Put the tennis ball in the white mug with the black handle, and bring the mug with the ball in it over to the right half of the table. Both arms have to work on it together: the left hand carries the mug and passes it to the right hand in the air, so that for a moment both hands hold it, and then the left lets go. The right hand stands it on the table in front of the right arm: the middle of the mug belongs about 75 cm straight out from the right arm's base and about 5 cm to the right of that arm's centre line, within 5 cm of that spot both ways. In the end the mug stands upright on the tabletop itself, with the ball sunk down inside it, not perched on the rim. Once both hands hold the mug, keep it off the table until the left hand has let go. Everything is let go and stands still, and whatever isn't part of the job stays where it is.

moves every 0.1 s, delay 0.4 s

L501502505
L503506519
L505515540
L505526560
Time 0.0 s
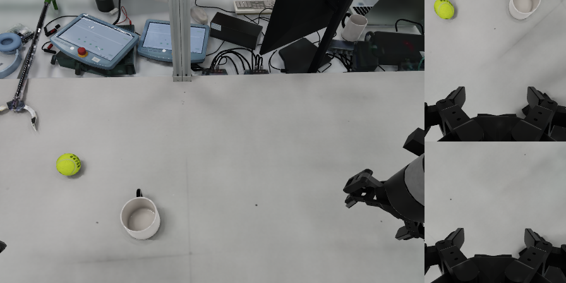C559 R576629288502600502580499440085 L409629281499600500579501438085

L504539575
L500551584
L495564588499501500500
L489574585
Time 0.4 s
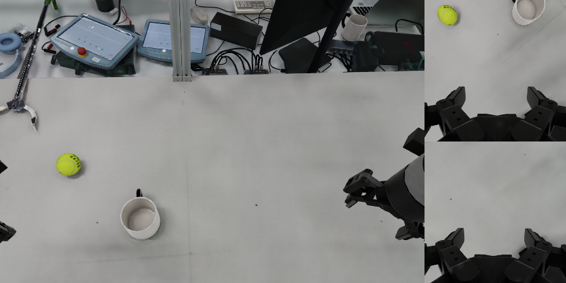C559 R576629288502600502580499440085 L411633293499600501578501438085

L485581578
L482582566
L481577552500501499500
L483563537
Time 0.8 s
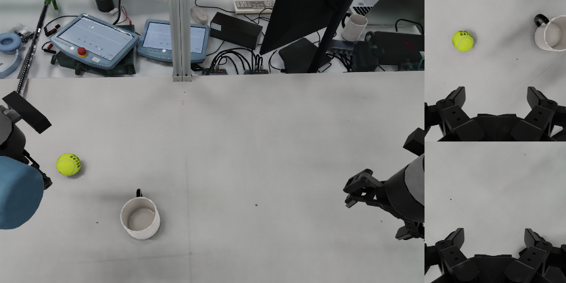C559 R576629288502600502580499440085 L410654324499600500578501437085

L488541521
L494520509
L498506501
L499502499
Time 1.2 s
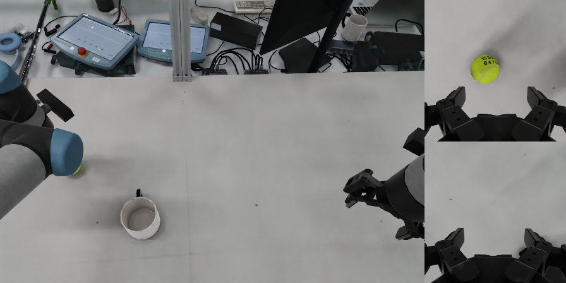C559 R576629288502600502580499440085 L404678343499600501578501437085

hold
hold
hold
hold
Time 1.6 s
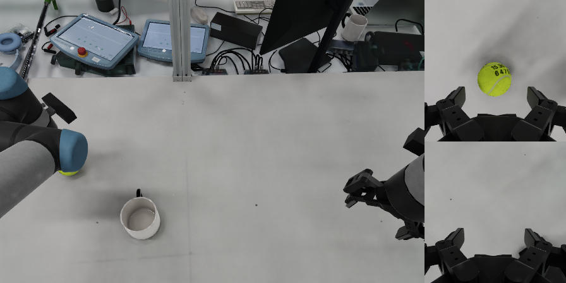C559 R576629288502600502580499440085 L402686347500600501577501437085

hold
L500506500
L499511500
L499515501
L499516500
L499516500
L499516500
L499516500
L500516500
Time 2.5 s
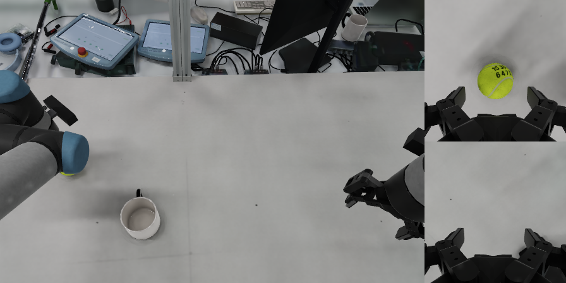C559 R576629288502600502580499440085 L402689347500600501577500437085

L500514499
L500512499
L500507499
L500504499
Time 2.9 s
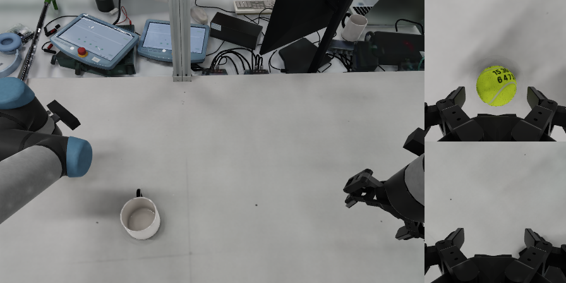C559 R576629288502600502580499440085 L402694348500600500577500437085

hold
hold
hold
hold
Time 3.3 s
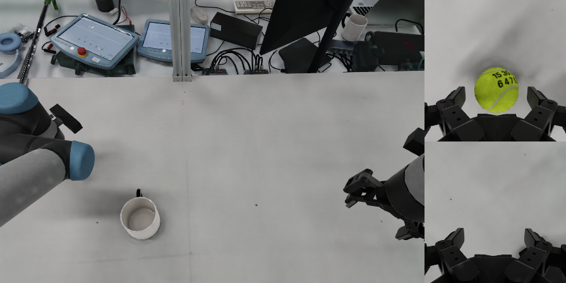C559 R576629288502600502580499440085 L402698348500600500577500437085

L500500500499500500460
L500500500499500500460
L500499500500500500460
L500498501501500500460
L500496501500500500460
L500494501500500500460
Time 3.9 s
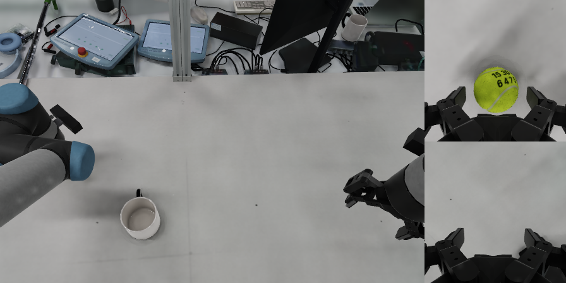C559 R576629288502600502580499440085 L401698347500600500577500437076

L500489500500500500460
L500484501501500500460
L500481501
L500480502
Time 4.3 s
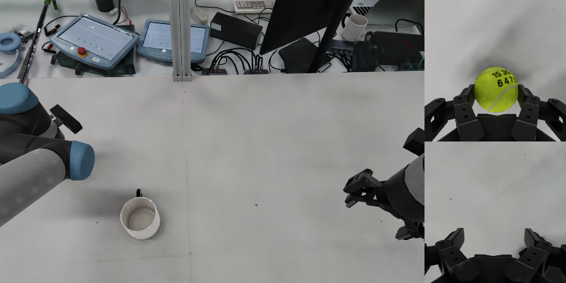C559 R576629288502600502580499440085 L402698347500600499577500437057

L500479502
L500479502
L500484502
L500490502
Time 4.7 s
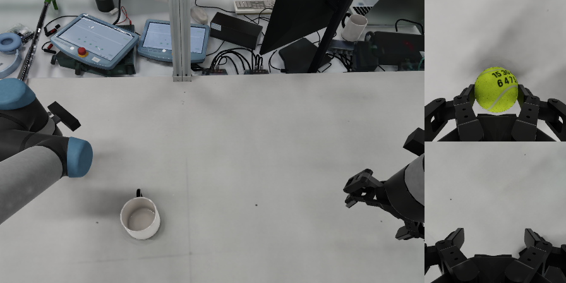C559 R576629288502600502580499440085 L401693347500600499577500437056

L500495502
L500495502
L500495502
L500496501
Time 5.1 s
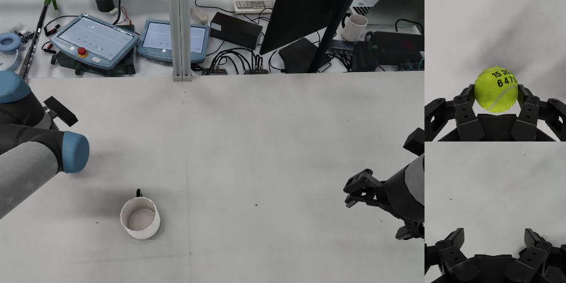C559 R576629288502600502580499440085 L401689347500600499577500437056

L500498501
hold
hold
hold
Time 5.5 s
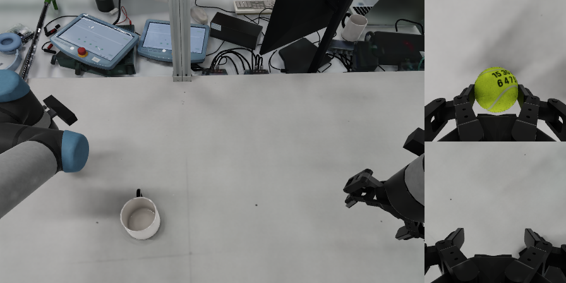C559 R576629288502600502580499440085 L401688347500600500577500437056

hold
L510497496500502500490
L536490486500510500490
L571480470500520500490
L597473451500529500490
L606471435500534500490
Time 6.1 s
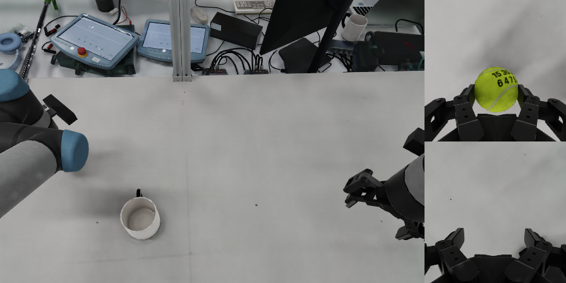C559 R576629288502600502580499440085 L402688347500600500577500436056

L600474424500536500490
L584479423499534500490
L562485432499528501490
L537492453500518501490
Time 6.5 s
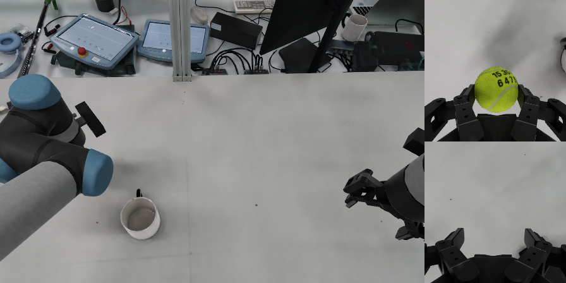C559 R576629288502600502580499440085 L427681336500600500559500419056

L516498477500508500490
L503501493
L500502499
L500502499
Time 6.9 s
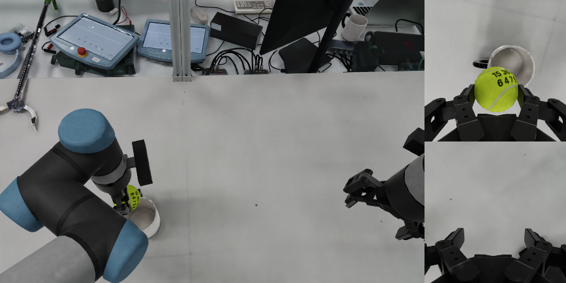C559 R576629288502600502580499440085 L455673311500600500524500403056

L500502499
hold
hold
hold
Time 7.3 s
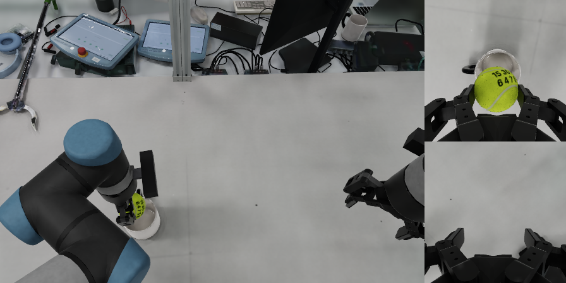C559 R576629288502600502580499440085 L457672308500600500520500402056

L502506499
L504510499
L505514499
L505514499
L504515499
L503515499
L501515499
L501515499
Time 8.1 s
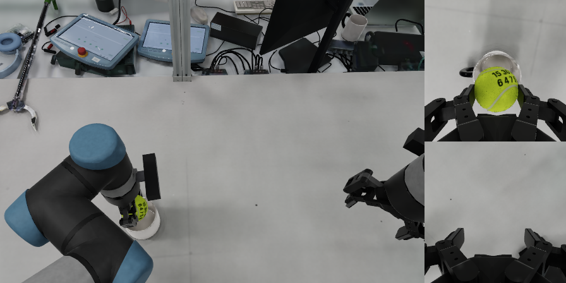C559 R576629288502600502580499440085 L458676307500600500520500402056

L500515500
L500515500
L500513500
L500511499
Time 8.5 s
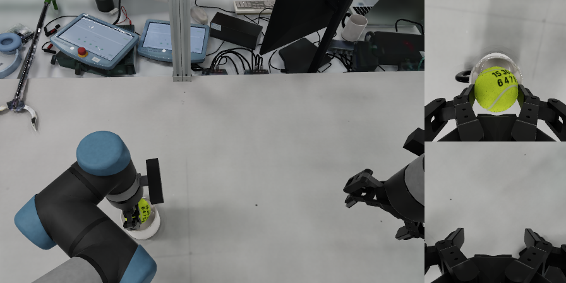C559 R576629288502600502580499440085 L459681307500600500520500402056

L500506500
L500503499
hold
hold
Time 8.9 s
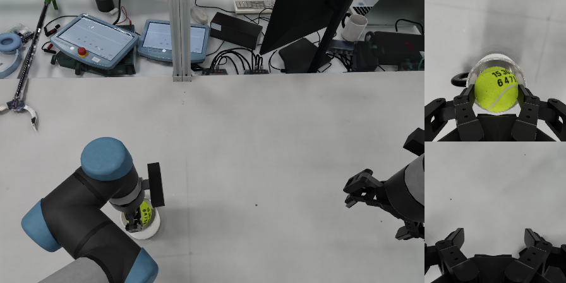C559 R576629288502600502580499440085 L459685307500600500520500402056

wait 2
L500500500500500500520
L500500500500500500520
L500499500500500500520
L500499500500500500513
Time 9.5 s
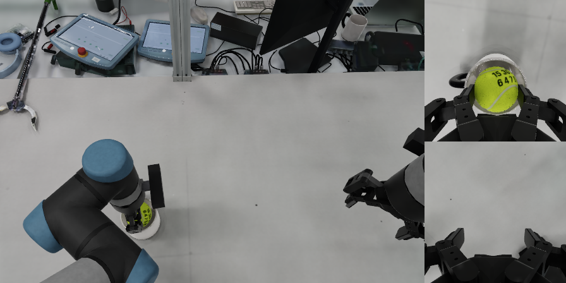C559 R576629288502600502580499440085 L459686307500600500520500402056

L501499496
L503498492
L503498492
L502498493
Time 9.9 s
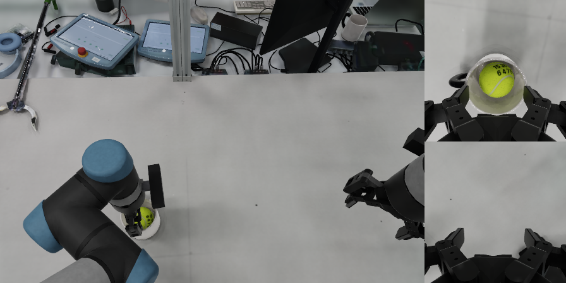C559 R576629288502600502580499440085 L459686307500600500520500402076

L501498492
L502497491
L502496492
L502496493
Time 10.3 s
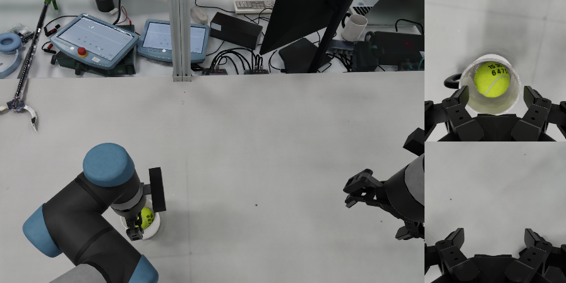C559 R576629288502600502580499440085 L460686305500600500520500402076

L501496493
L501496494
L501494492500500500460
L501492490500500500460
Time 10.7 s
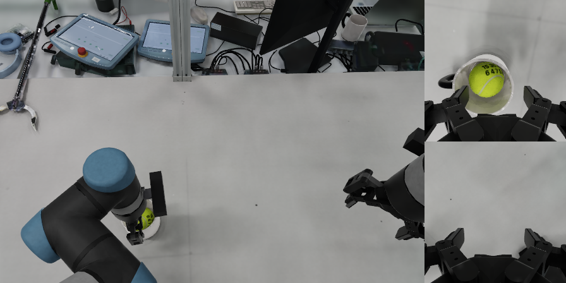C559 R576629288502600502580499440085 L461686302500600500520500402076

L502491488500500500460
L502491489500500500463
L501494492500500500479
L500497496500500500487
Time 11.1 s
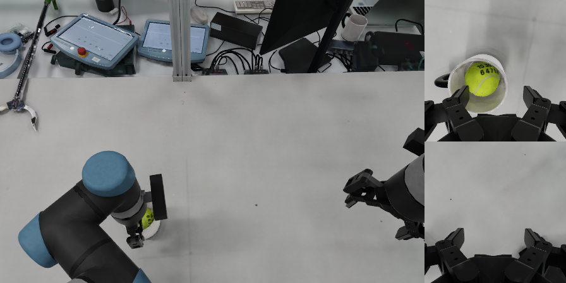C559 R576629288502600502580499440085 L461684300500600500520500402067

hold
hold
hold
L500504500
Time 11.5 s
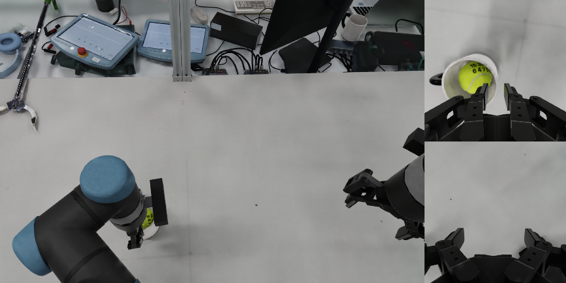C559 R576629288502600502580499440085 L462682297500600500520500402022

L500509500
L500513500
L499514499
L499514499
L499514499
L500512500
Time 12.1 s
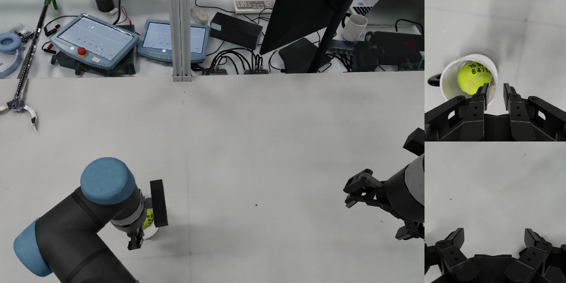C559 R576629288502600502580499440085 L462684297500600500520500402022

L500510500
L500506500
L500503500
hold
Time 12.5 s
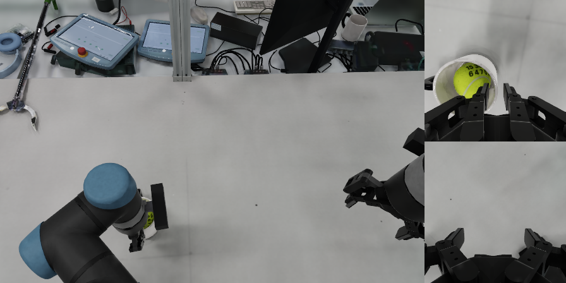C559 R576629288502600502580499440085 L462688296500600500520500402022

hold
hold
hold
L500500500500500500478
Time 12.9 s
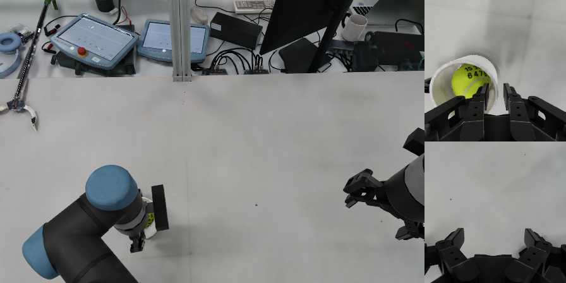C559 R576629288502600502580499440085 L462690297500600500520500402022

L500499500500500500478
L500498500500500500479
L500497500500500500493
L500495500501500500493
L500492501501500500493
L501487501
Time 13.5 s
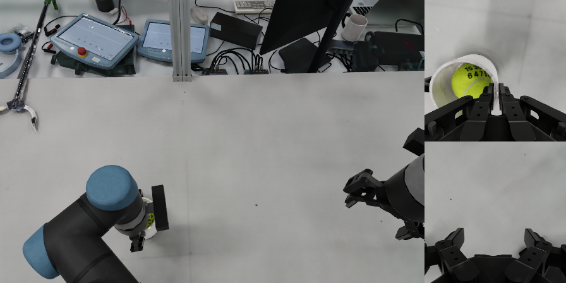C559 R576629288502600502580499440085 L462690296500600500520500402007

L501484501
L501481501
L501481502
L501480502
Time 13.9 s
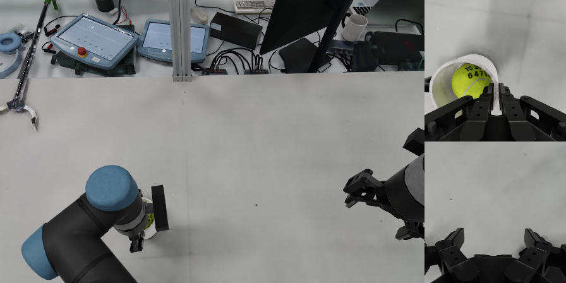C559 R576629288502600502580499440085 L462689296499600500520500402007

L501480502
L501486502
L501492502
L501496502
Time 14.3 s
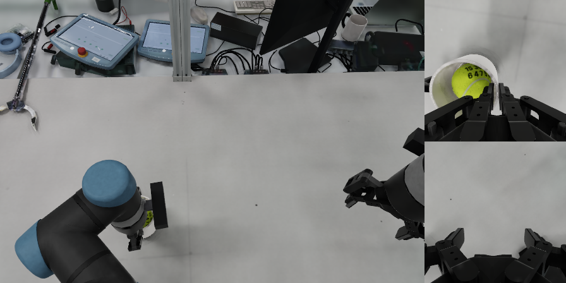C559 R576629288502600502580499440085 L461684296499600499520500402007

L501496502
L501497502
L500498501
hold
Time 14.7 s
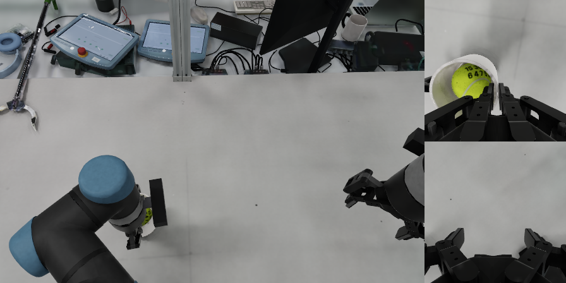C559 R576629288502600502580499440085 L462681296499600500520500402007

hold
hold
hold
L500500501500501500493
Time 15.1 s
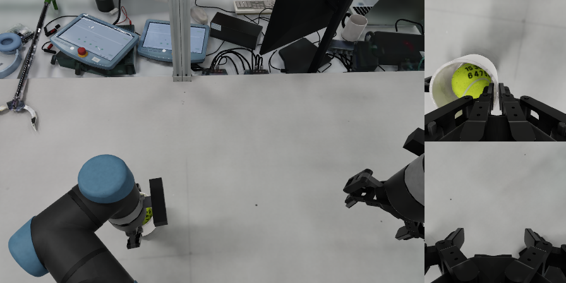C559 R576629288502600502580499440085 L462680296499600500520500402007

L501499503500503500493
L503498506500506500493
L505497509500508500493
L507497513499511500493
L508496516499513500493
L509496519499516500493
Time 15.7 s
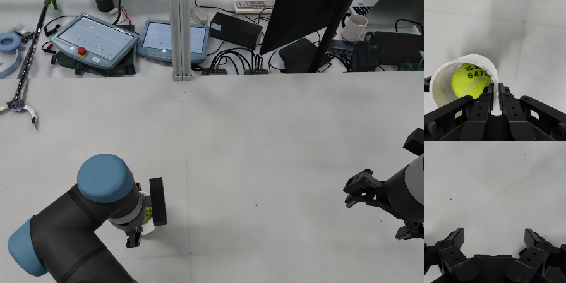C559 R576629288502600502580499440085 L462679297500600501517501402007

L510495521500518500493
L511495524500520500493
L512495526500522501493
L513495528499524501493
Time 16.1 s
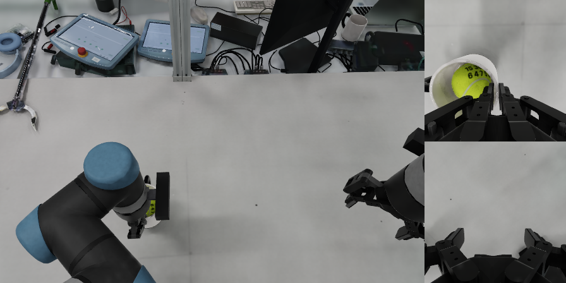C559 R576629288502600502580499440085 L465677303500600500501500400007

L513495530499526501493
L512496531499526500493
L512496532500527500493
L512497533500528500493
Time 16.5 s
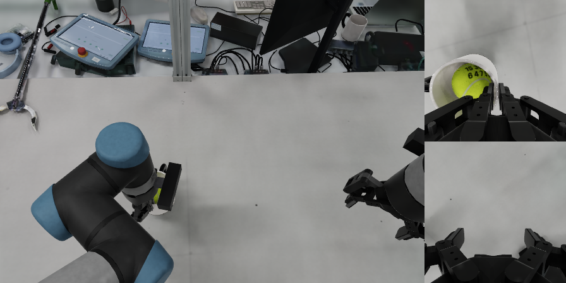C559 R576629288502600502580499440085 L469675312500600501474501403007

L512497534500529500493
L511498535499529500493
L510498535499529501493
L509499535499529501493
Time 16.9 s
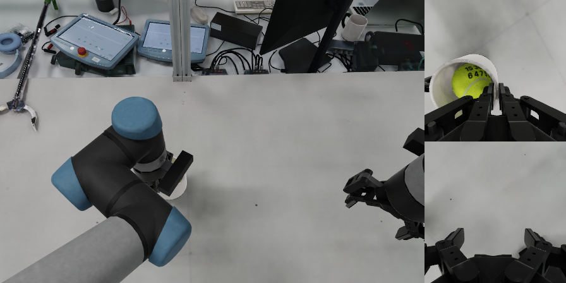C559 R576629288502600502580499440085 L473673322500600501447501415007

L508500534500529500493
L507501534500529500493
L507502533499528500493
L506502532499527501493
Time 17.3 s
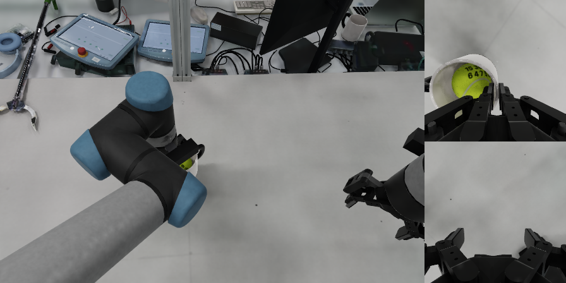C559 R576629288502600502580499440085 L477671336500600500418500443007

L505503530499526500493
L504503528500525500493
L503504527499523500493
L502504525499522501493
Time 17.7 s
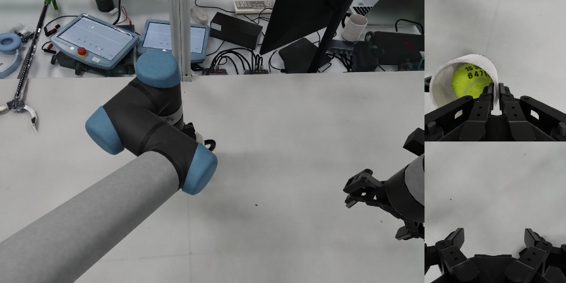C559 R576629288502600502580499440085 L479670348500600500403500475007

L501505523499520500493
L501505520500518500493
L501505517500515500493
L501504514500513501493
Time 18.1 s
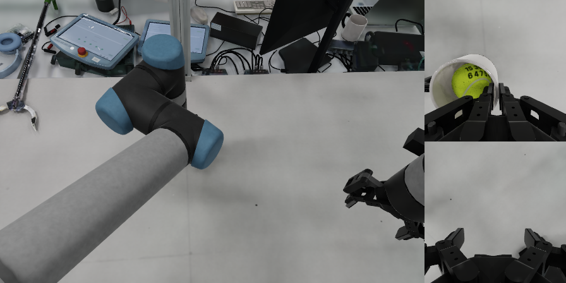C559 R576629288502600502580499440085 L481670357500600500400500505007

L500504512499510500493
L500504509499508500493
L500504506499505500493
L500504502
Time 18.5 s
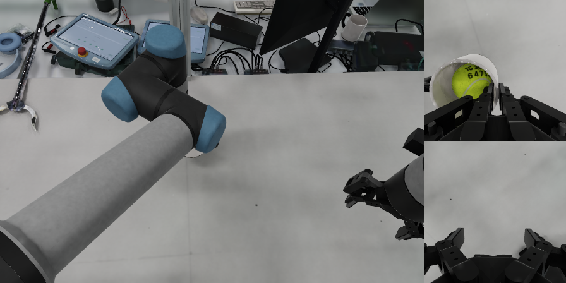C559 R576629288502600502580499440085 L481671364500600501403500526007

L500504501
L500504500
L500504500
L500503500
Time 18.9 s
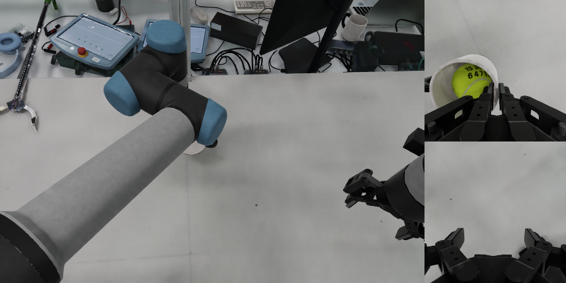C559 R576629288502600502580499440085 L481671366500600500406500533007

L500503500
hold
hold
hold
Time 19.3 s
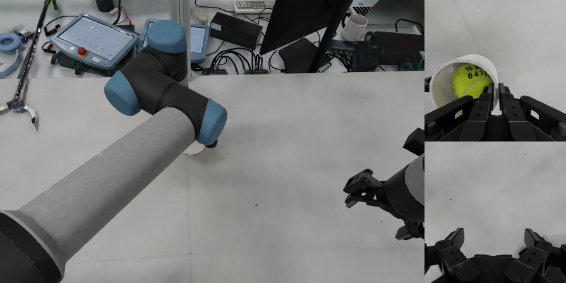C559 R576629288502600502580499440085 L481671366500600500406500533007

hold
R499501502500499500500
R497502510501495501500
R494505520502489502500
R490508532503483503500
R485511541504478504500
R480514550505474504500
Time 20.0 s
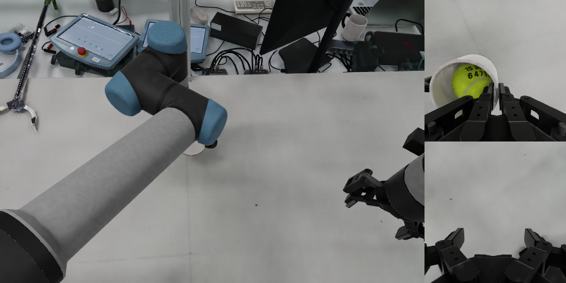C559 R576629289502600502581499441085 L481672366500600500406500533007

R475518556506470505500
R469522561507466505500
R463527563508463505500
R456531563510461505500
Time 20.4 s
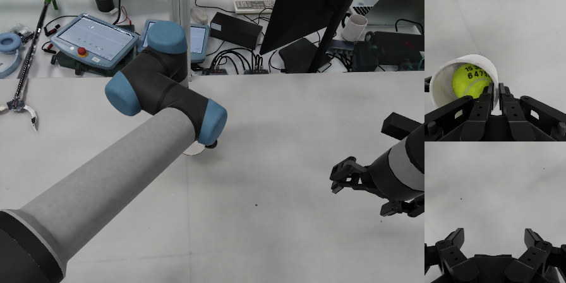C559 R572632300497600506591505459085 L481672366500600500406500533007

R451535561510460505500
R446538558511460505500
R443541554512460505500
R441544548513461505500
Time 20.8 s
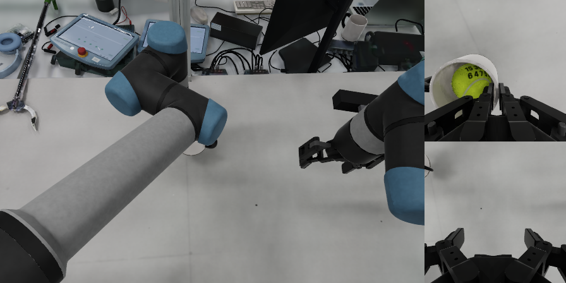C559 R559642324486598512599513507085 L481672366500600500406500533007

R440545541512462505500
R441544534512465504500
R444542527512468504500
R448539520512471503500
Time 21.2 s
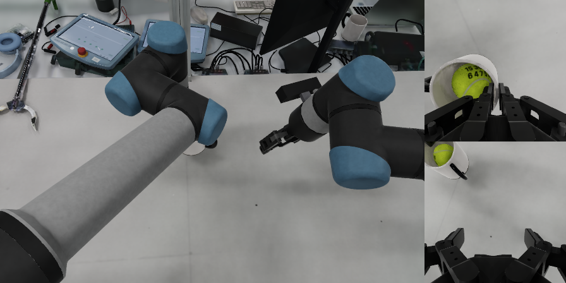C559 R539657344473595516582514555085 L481672366500600500406500533007

R454535515510475503500
R462529510508479503500
R472522507506485502500
R482514504504491501500
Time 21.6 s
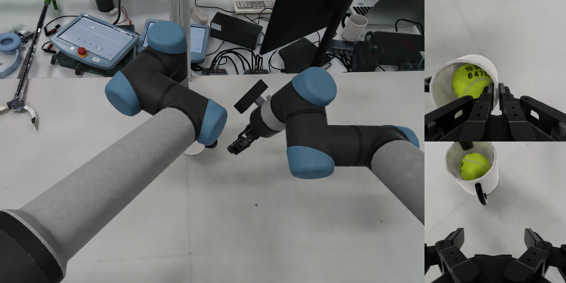C559 R521670353463591516556508582085 L481672366500600500406500533007

R491506502502496500500
R497501501
hold
R498499501
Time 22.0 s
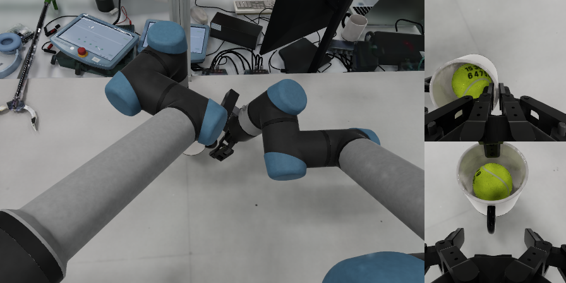C559 R508681357456589515534500594085 L481672366500600500406500533007

hold
hold
hold
hold
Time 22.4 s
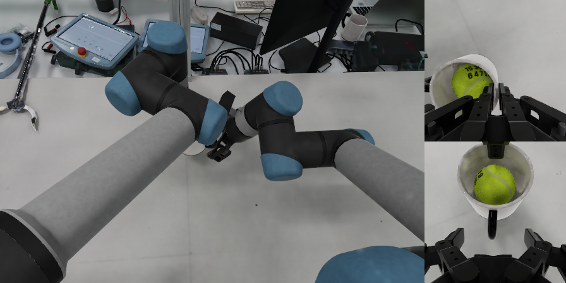C559 R508681357456588515533500595085 L481672366500600500406500533007

R499502500500501500460
R499503499500501500460
R499504499500502500460
R499505499500502500460
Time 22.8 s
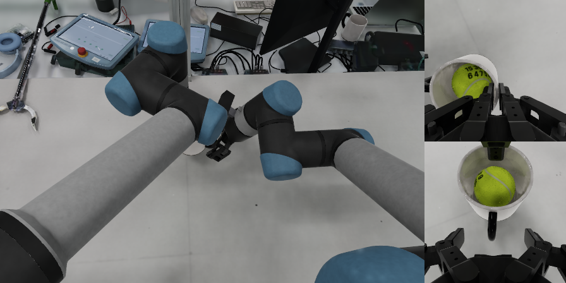C559 R507681357456588515532500595085 L481672366500600500406500533007

R499505499500502500472
R500505498499501500481
R500504498499501500492
R500504498
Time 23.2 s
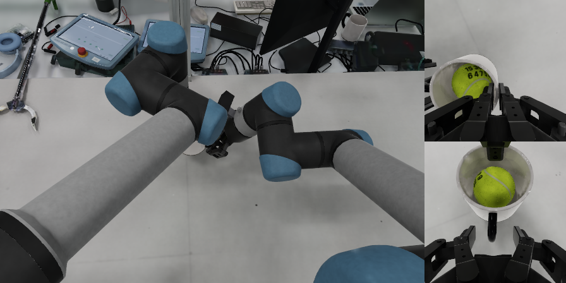C559 R507682357456588516534500594049 L481672366500600500406500533007

R500504499
R500504498500502500500
R500505498
R500505498
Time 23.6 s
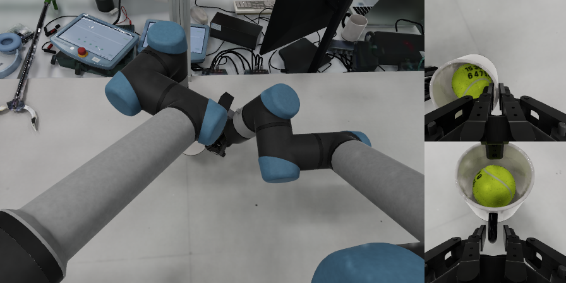C559 R507683357456588517535500594026 L481672366500600500406500533007

R500505498
R499505498499502500500
R499504498
R500503498
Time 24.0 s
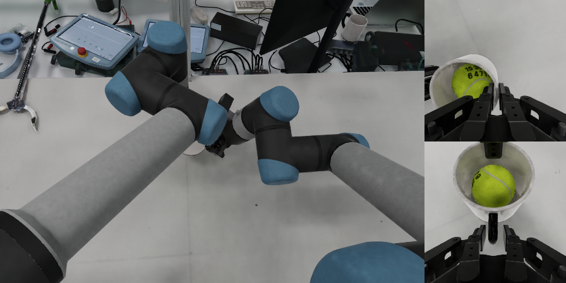C559 R506684357456588518537500593026 L481672366500600500406500533007

R501503498
R501502498
hold
R501500500500500499474
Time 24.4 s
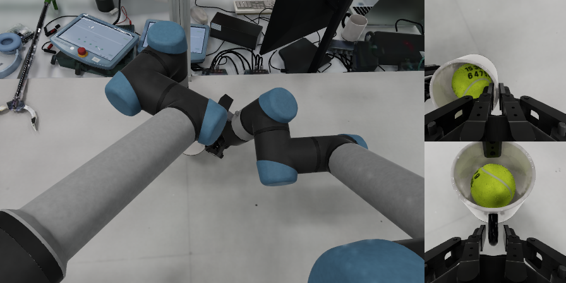C559 R506684357456588518538500592026 L481672366500600500406500533007

R500500500500500500474
R500500500500500500474
R500499500500500500489
R500499500500500500490
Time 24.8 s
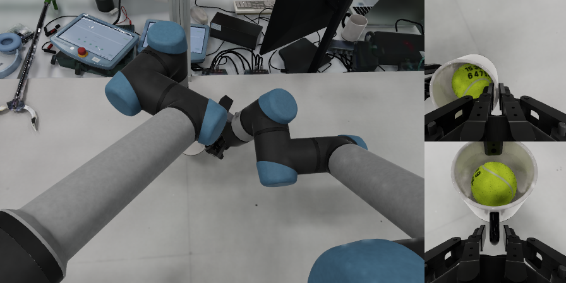C559 R506685357456588518538500592026 L481672366500600500406500533007

R500499500500500500490
hold
hold
L500499500500500500514
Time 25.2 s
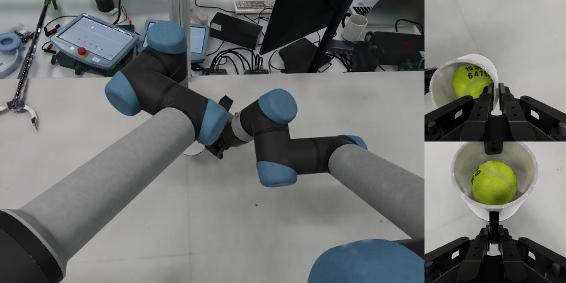C559 R506685357456588517538501592011 L481672366500600500406500533008

L500499500500500500512
L500497500500500500512
L500495500
L500490500
L500485500
L500481500
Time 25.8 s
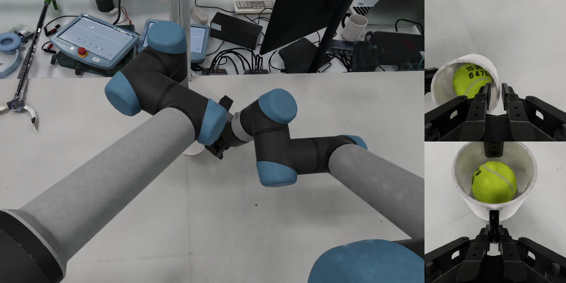C559 R506685356456588517538501592010 L481672366500600500406500533019

L500480500
L501480500
L501479500
L500479501501500500540
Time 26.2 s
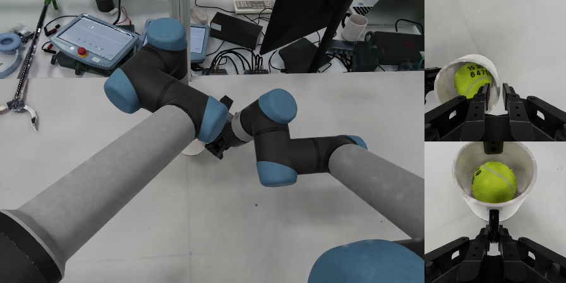C559 R506685356456588517538501592010 L481670366500600499406500533020

L500479500501500500540
L500485500501500500540
L501490500500500499540
L501494500500500499538
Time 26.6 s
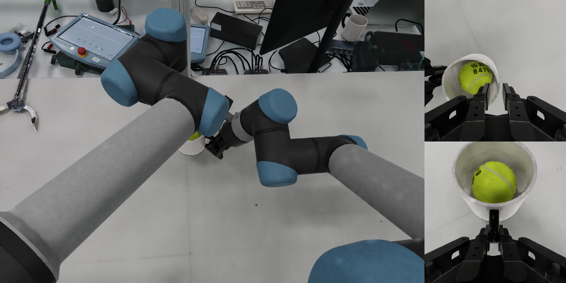C559 R506685356456588517538501592010 L481664366500600499406500533020

L501495500500500499525
L500497500501500500513
L500497500
L500498500
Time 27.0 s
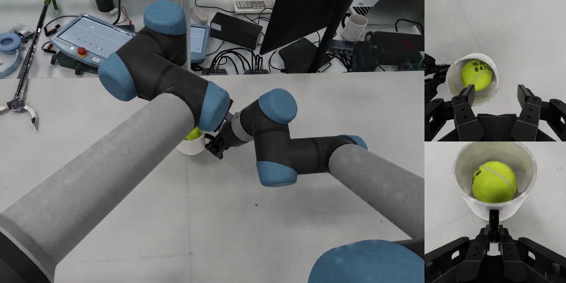C559 R506685356456588517538501592010 L481661366500600499405501533072

hold
hold
R510502507501502500490
R539506523501508500490
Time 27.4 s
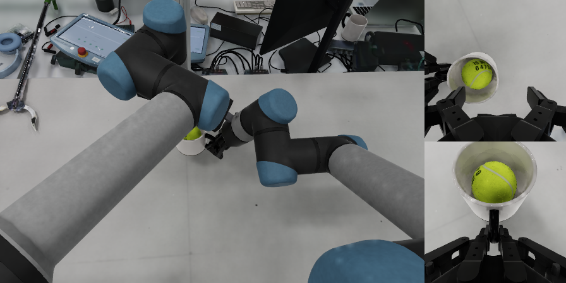C559 R506685356456588517538501592010 L481660366500600500405500533085

R581513543501515501490
R621520555500522501490
R648524555500526501490
R602517533500518500490
R605518524500518501490
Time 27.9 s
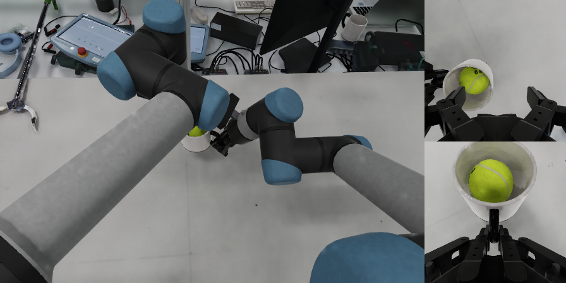C559 R514686361457588521543499590010 L481660366500600500405500533085

R606518516500517501490
R630522515500521501490
R586516505500514500490
R540510501499507500490
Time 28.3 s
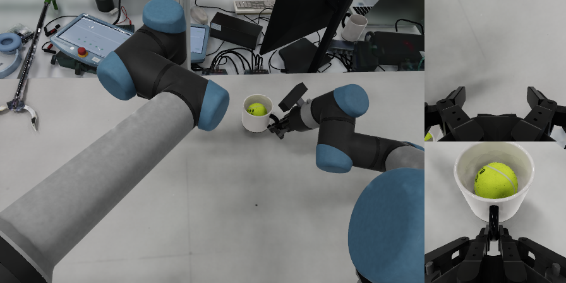C559 R556691378463587532565499576010 L481660366500600500405500533085

R511505500
R501503499
R501504499
R500504499
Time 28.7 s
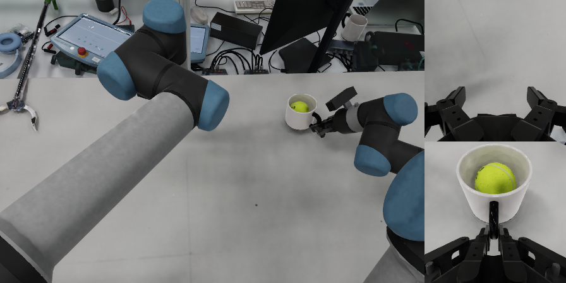C559 R592696382470587539579499562010 L481660366500600500405500533085

R500504499
R500503498
R500503498
R500502499
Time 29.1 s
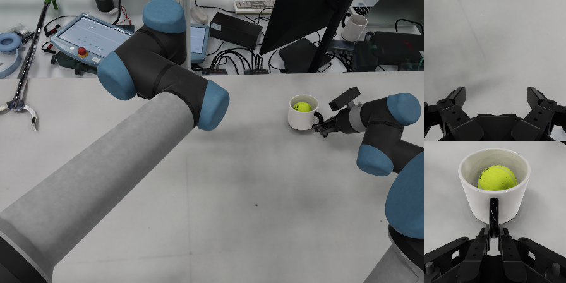C559 R593697383470587539579500561010 L481660366500600500405500533085

hold
hold
hold
R499505501505500504490
R497509503509500507490
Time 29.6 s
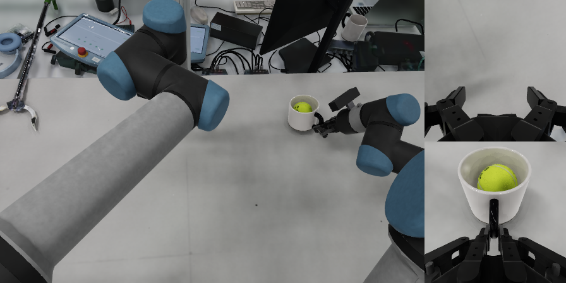C559 R593697383470587539579500561010 L481660366500600500405500533085

R496511505513500510490
R496510506513500510490
R497508505513500510490
R497507504513500510490
R497505503508500506490
R498505503504500503490
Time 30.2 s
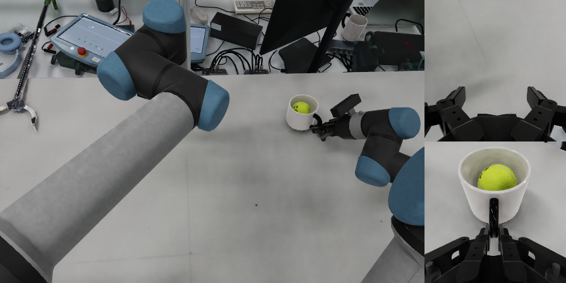C559 R592700384463580548579500561010 L481660366500600500405500533085

R499503502
R499503502
R499501502
hold
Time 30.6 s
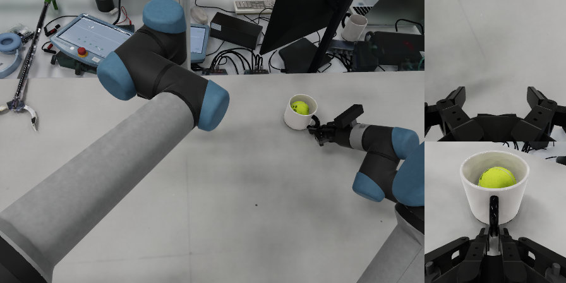C559 R591703385456569558579500561010 L481660366500600500405500533085

hold
hold
hold
hold
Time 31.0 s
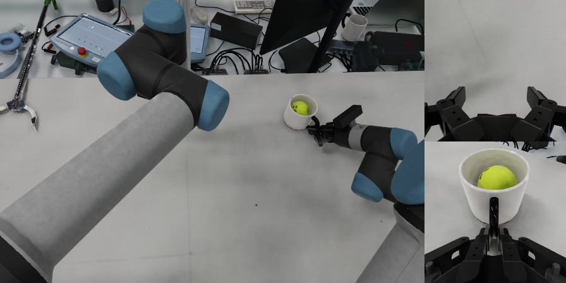C559 R591704385456568558579500561010 L481660366500600500405500533085

R499499500500500500534
R499499500500500500534
R499499500500500500534
R499499500500500500524
R502495497500500500512
R505491493
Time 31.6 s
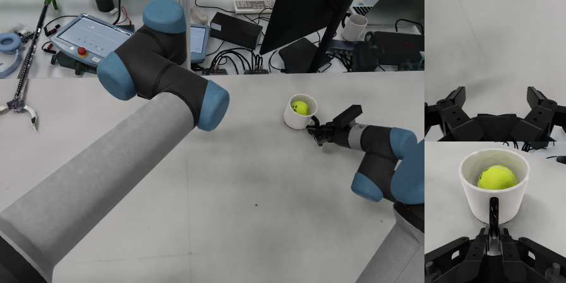C559 R591704386456568558579500561016 L481660366500600500405500533085

R508488491
R508488490
R508488490500500500540
R508488490500500500540
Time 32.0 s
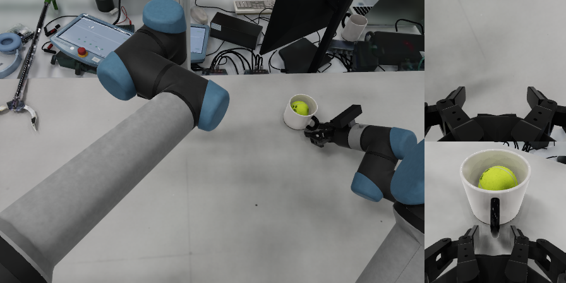C559 R591703385456568558579500561045 L481660366500600500405500533085

R509488490500500500540
R509487490500500500527
R509487490500500500514
R509487490
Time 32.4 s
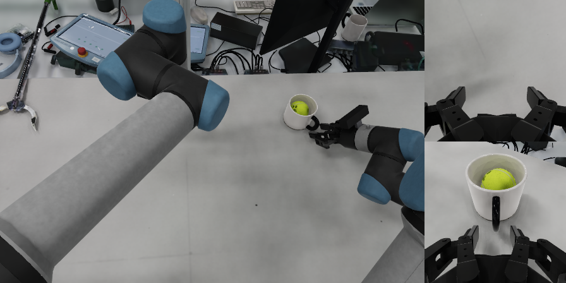C559 R593700382455569558579500561052 L481660366500600500405500533085

R507492493
R504496496
R502499499
R502499499
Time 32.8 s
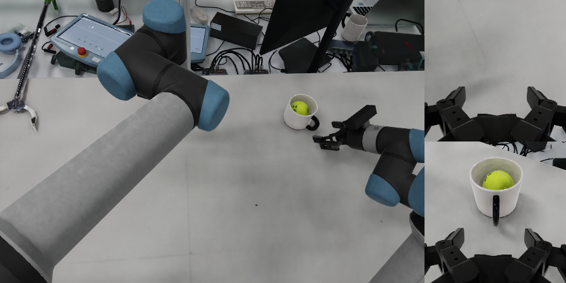C559 R595696379455569557579501561085 L481660366500600500405500533085

R502499499
R502499499
hold
hold
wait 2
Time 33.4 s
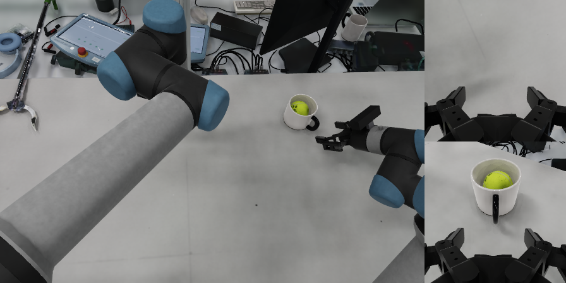C559 R597694378455569557579501561085 L481660366500600500405500533085

hold
hold
hold
hold
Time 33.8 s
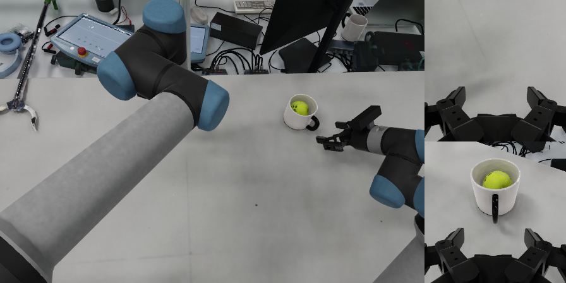C559 R597694377455569557579501561085 L481660366500600500405500533085

hold
hold
hold
hold
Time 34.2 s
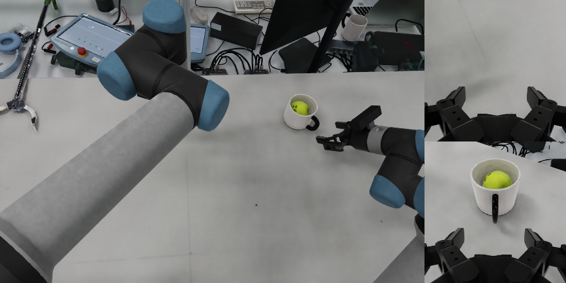C559 R597694377455569557579500561085 L481660366500600500405500533085

hold
hold
hold
hold
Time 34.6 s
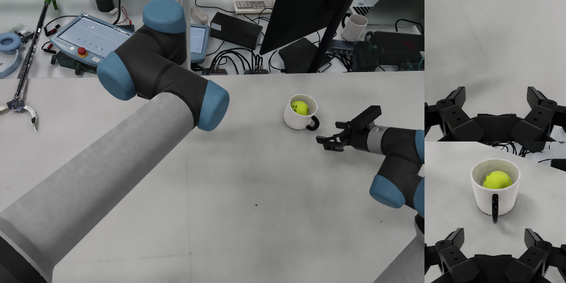C559 R597694377455569557579500561085 L481660366500600500405500533085

done
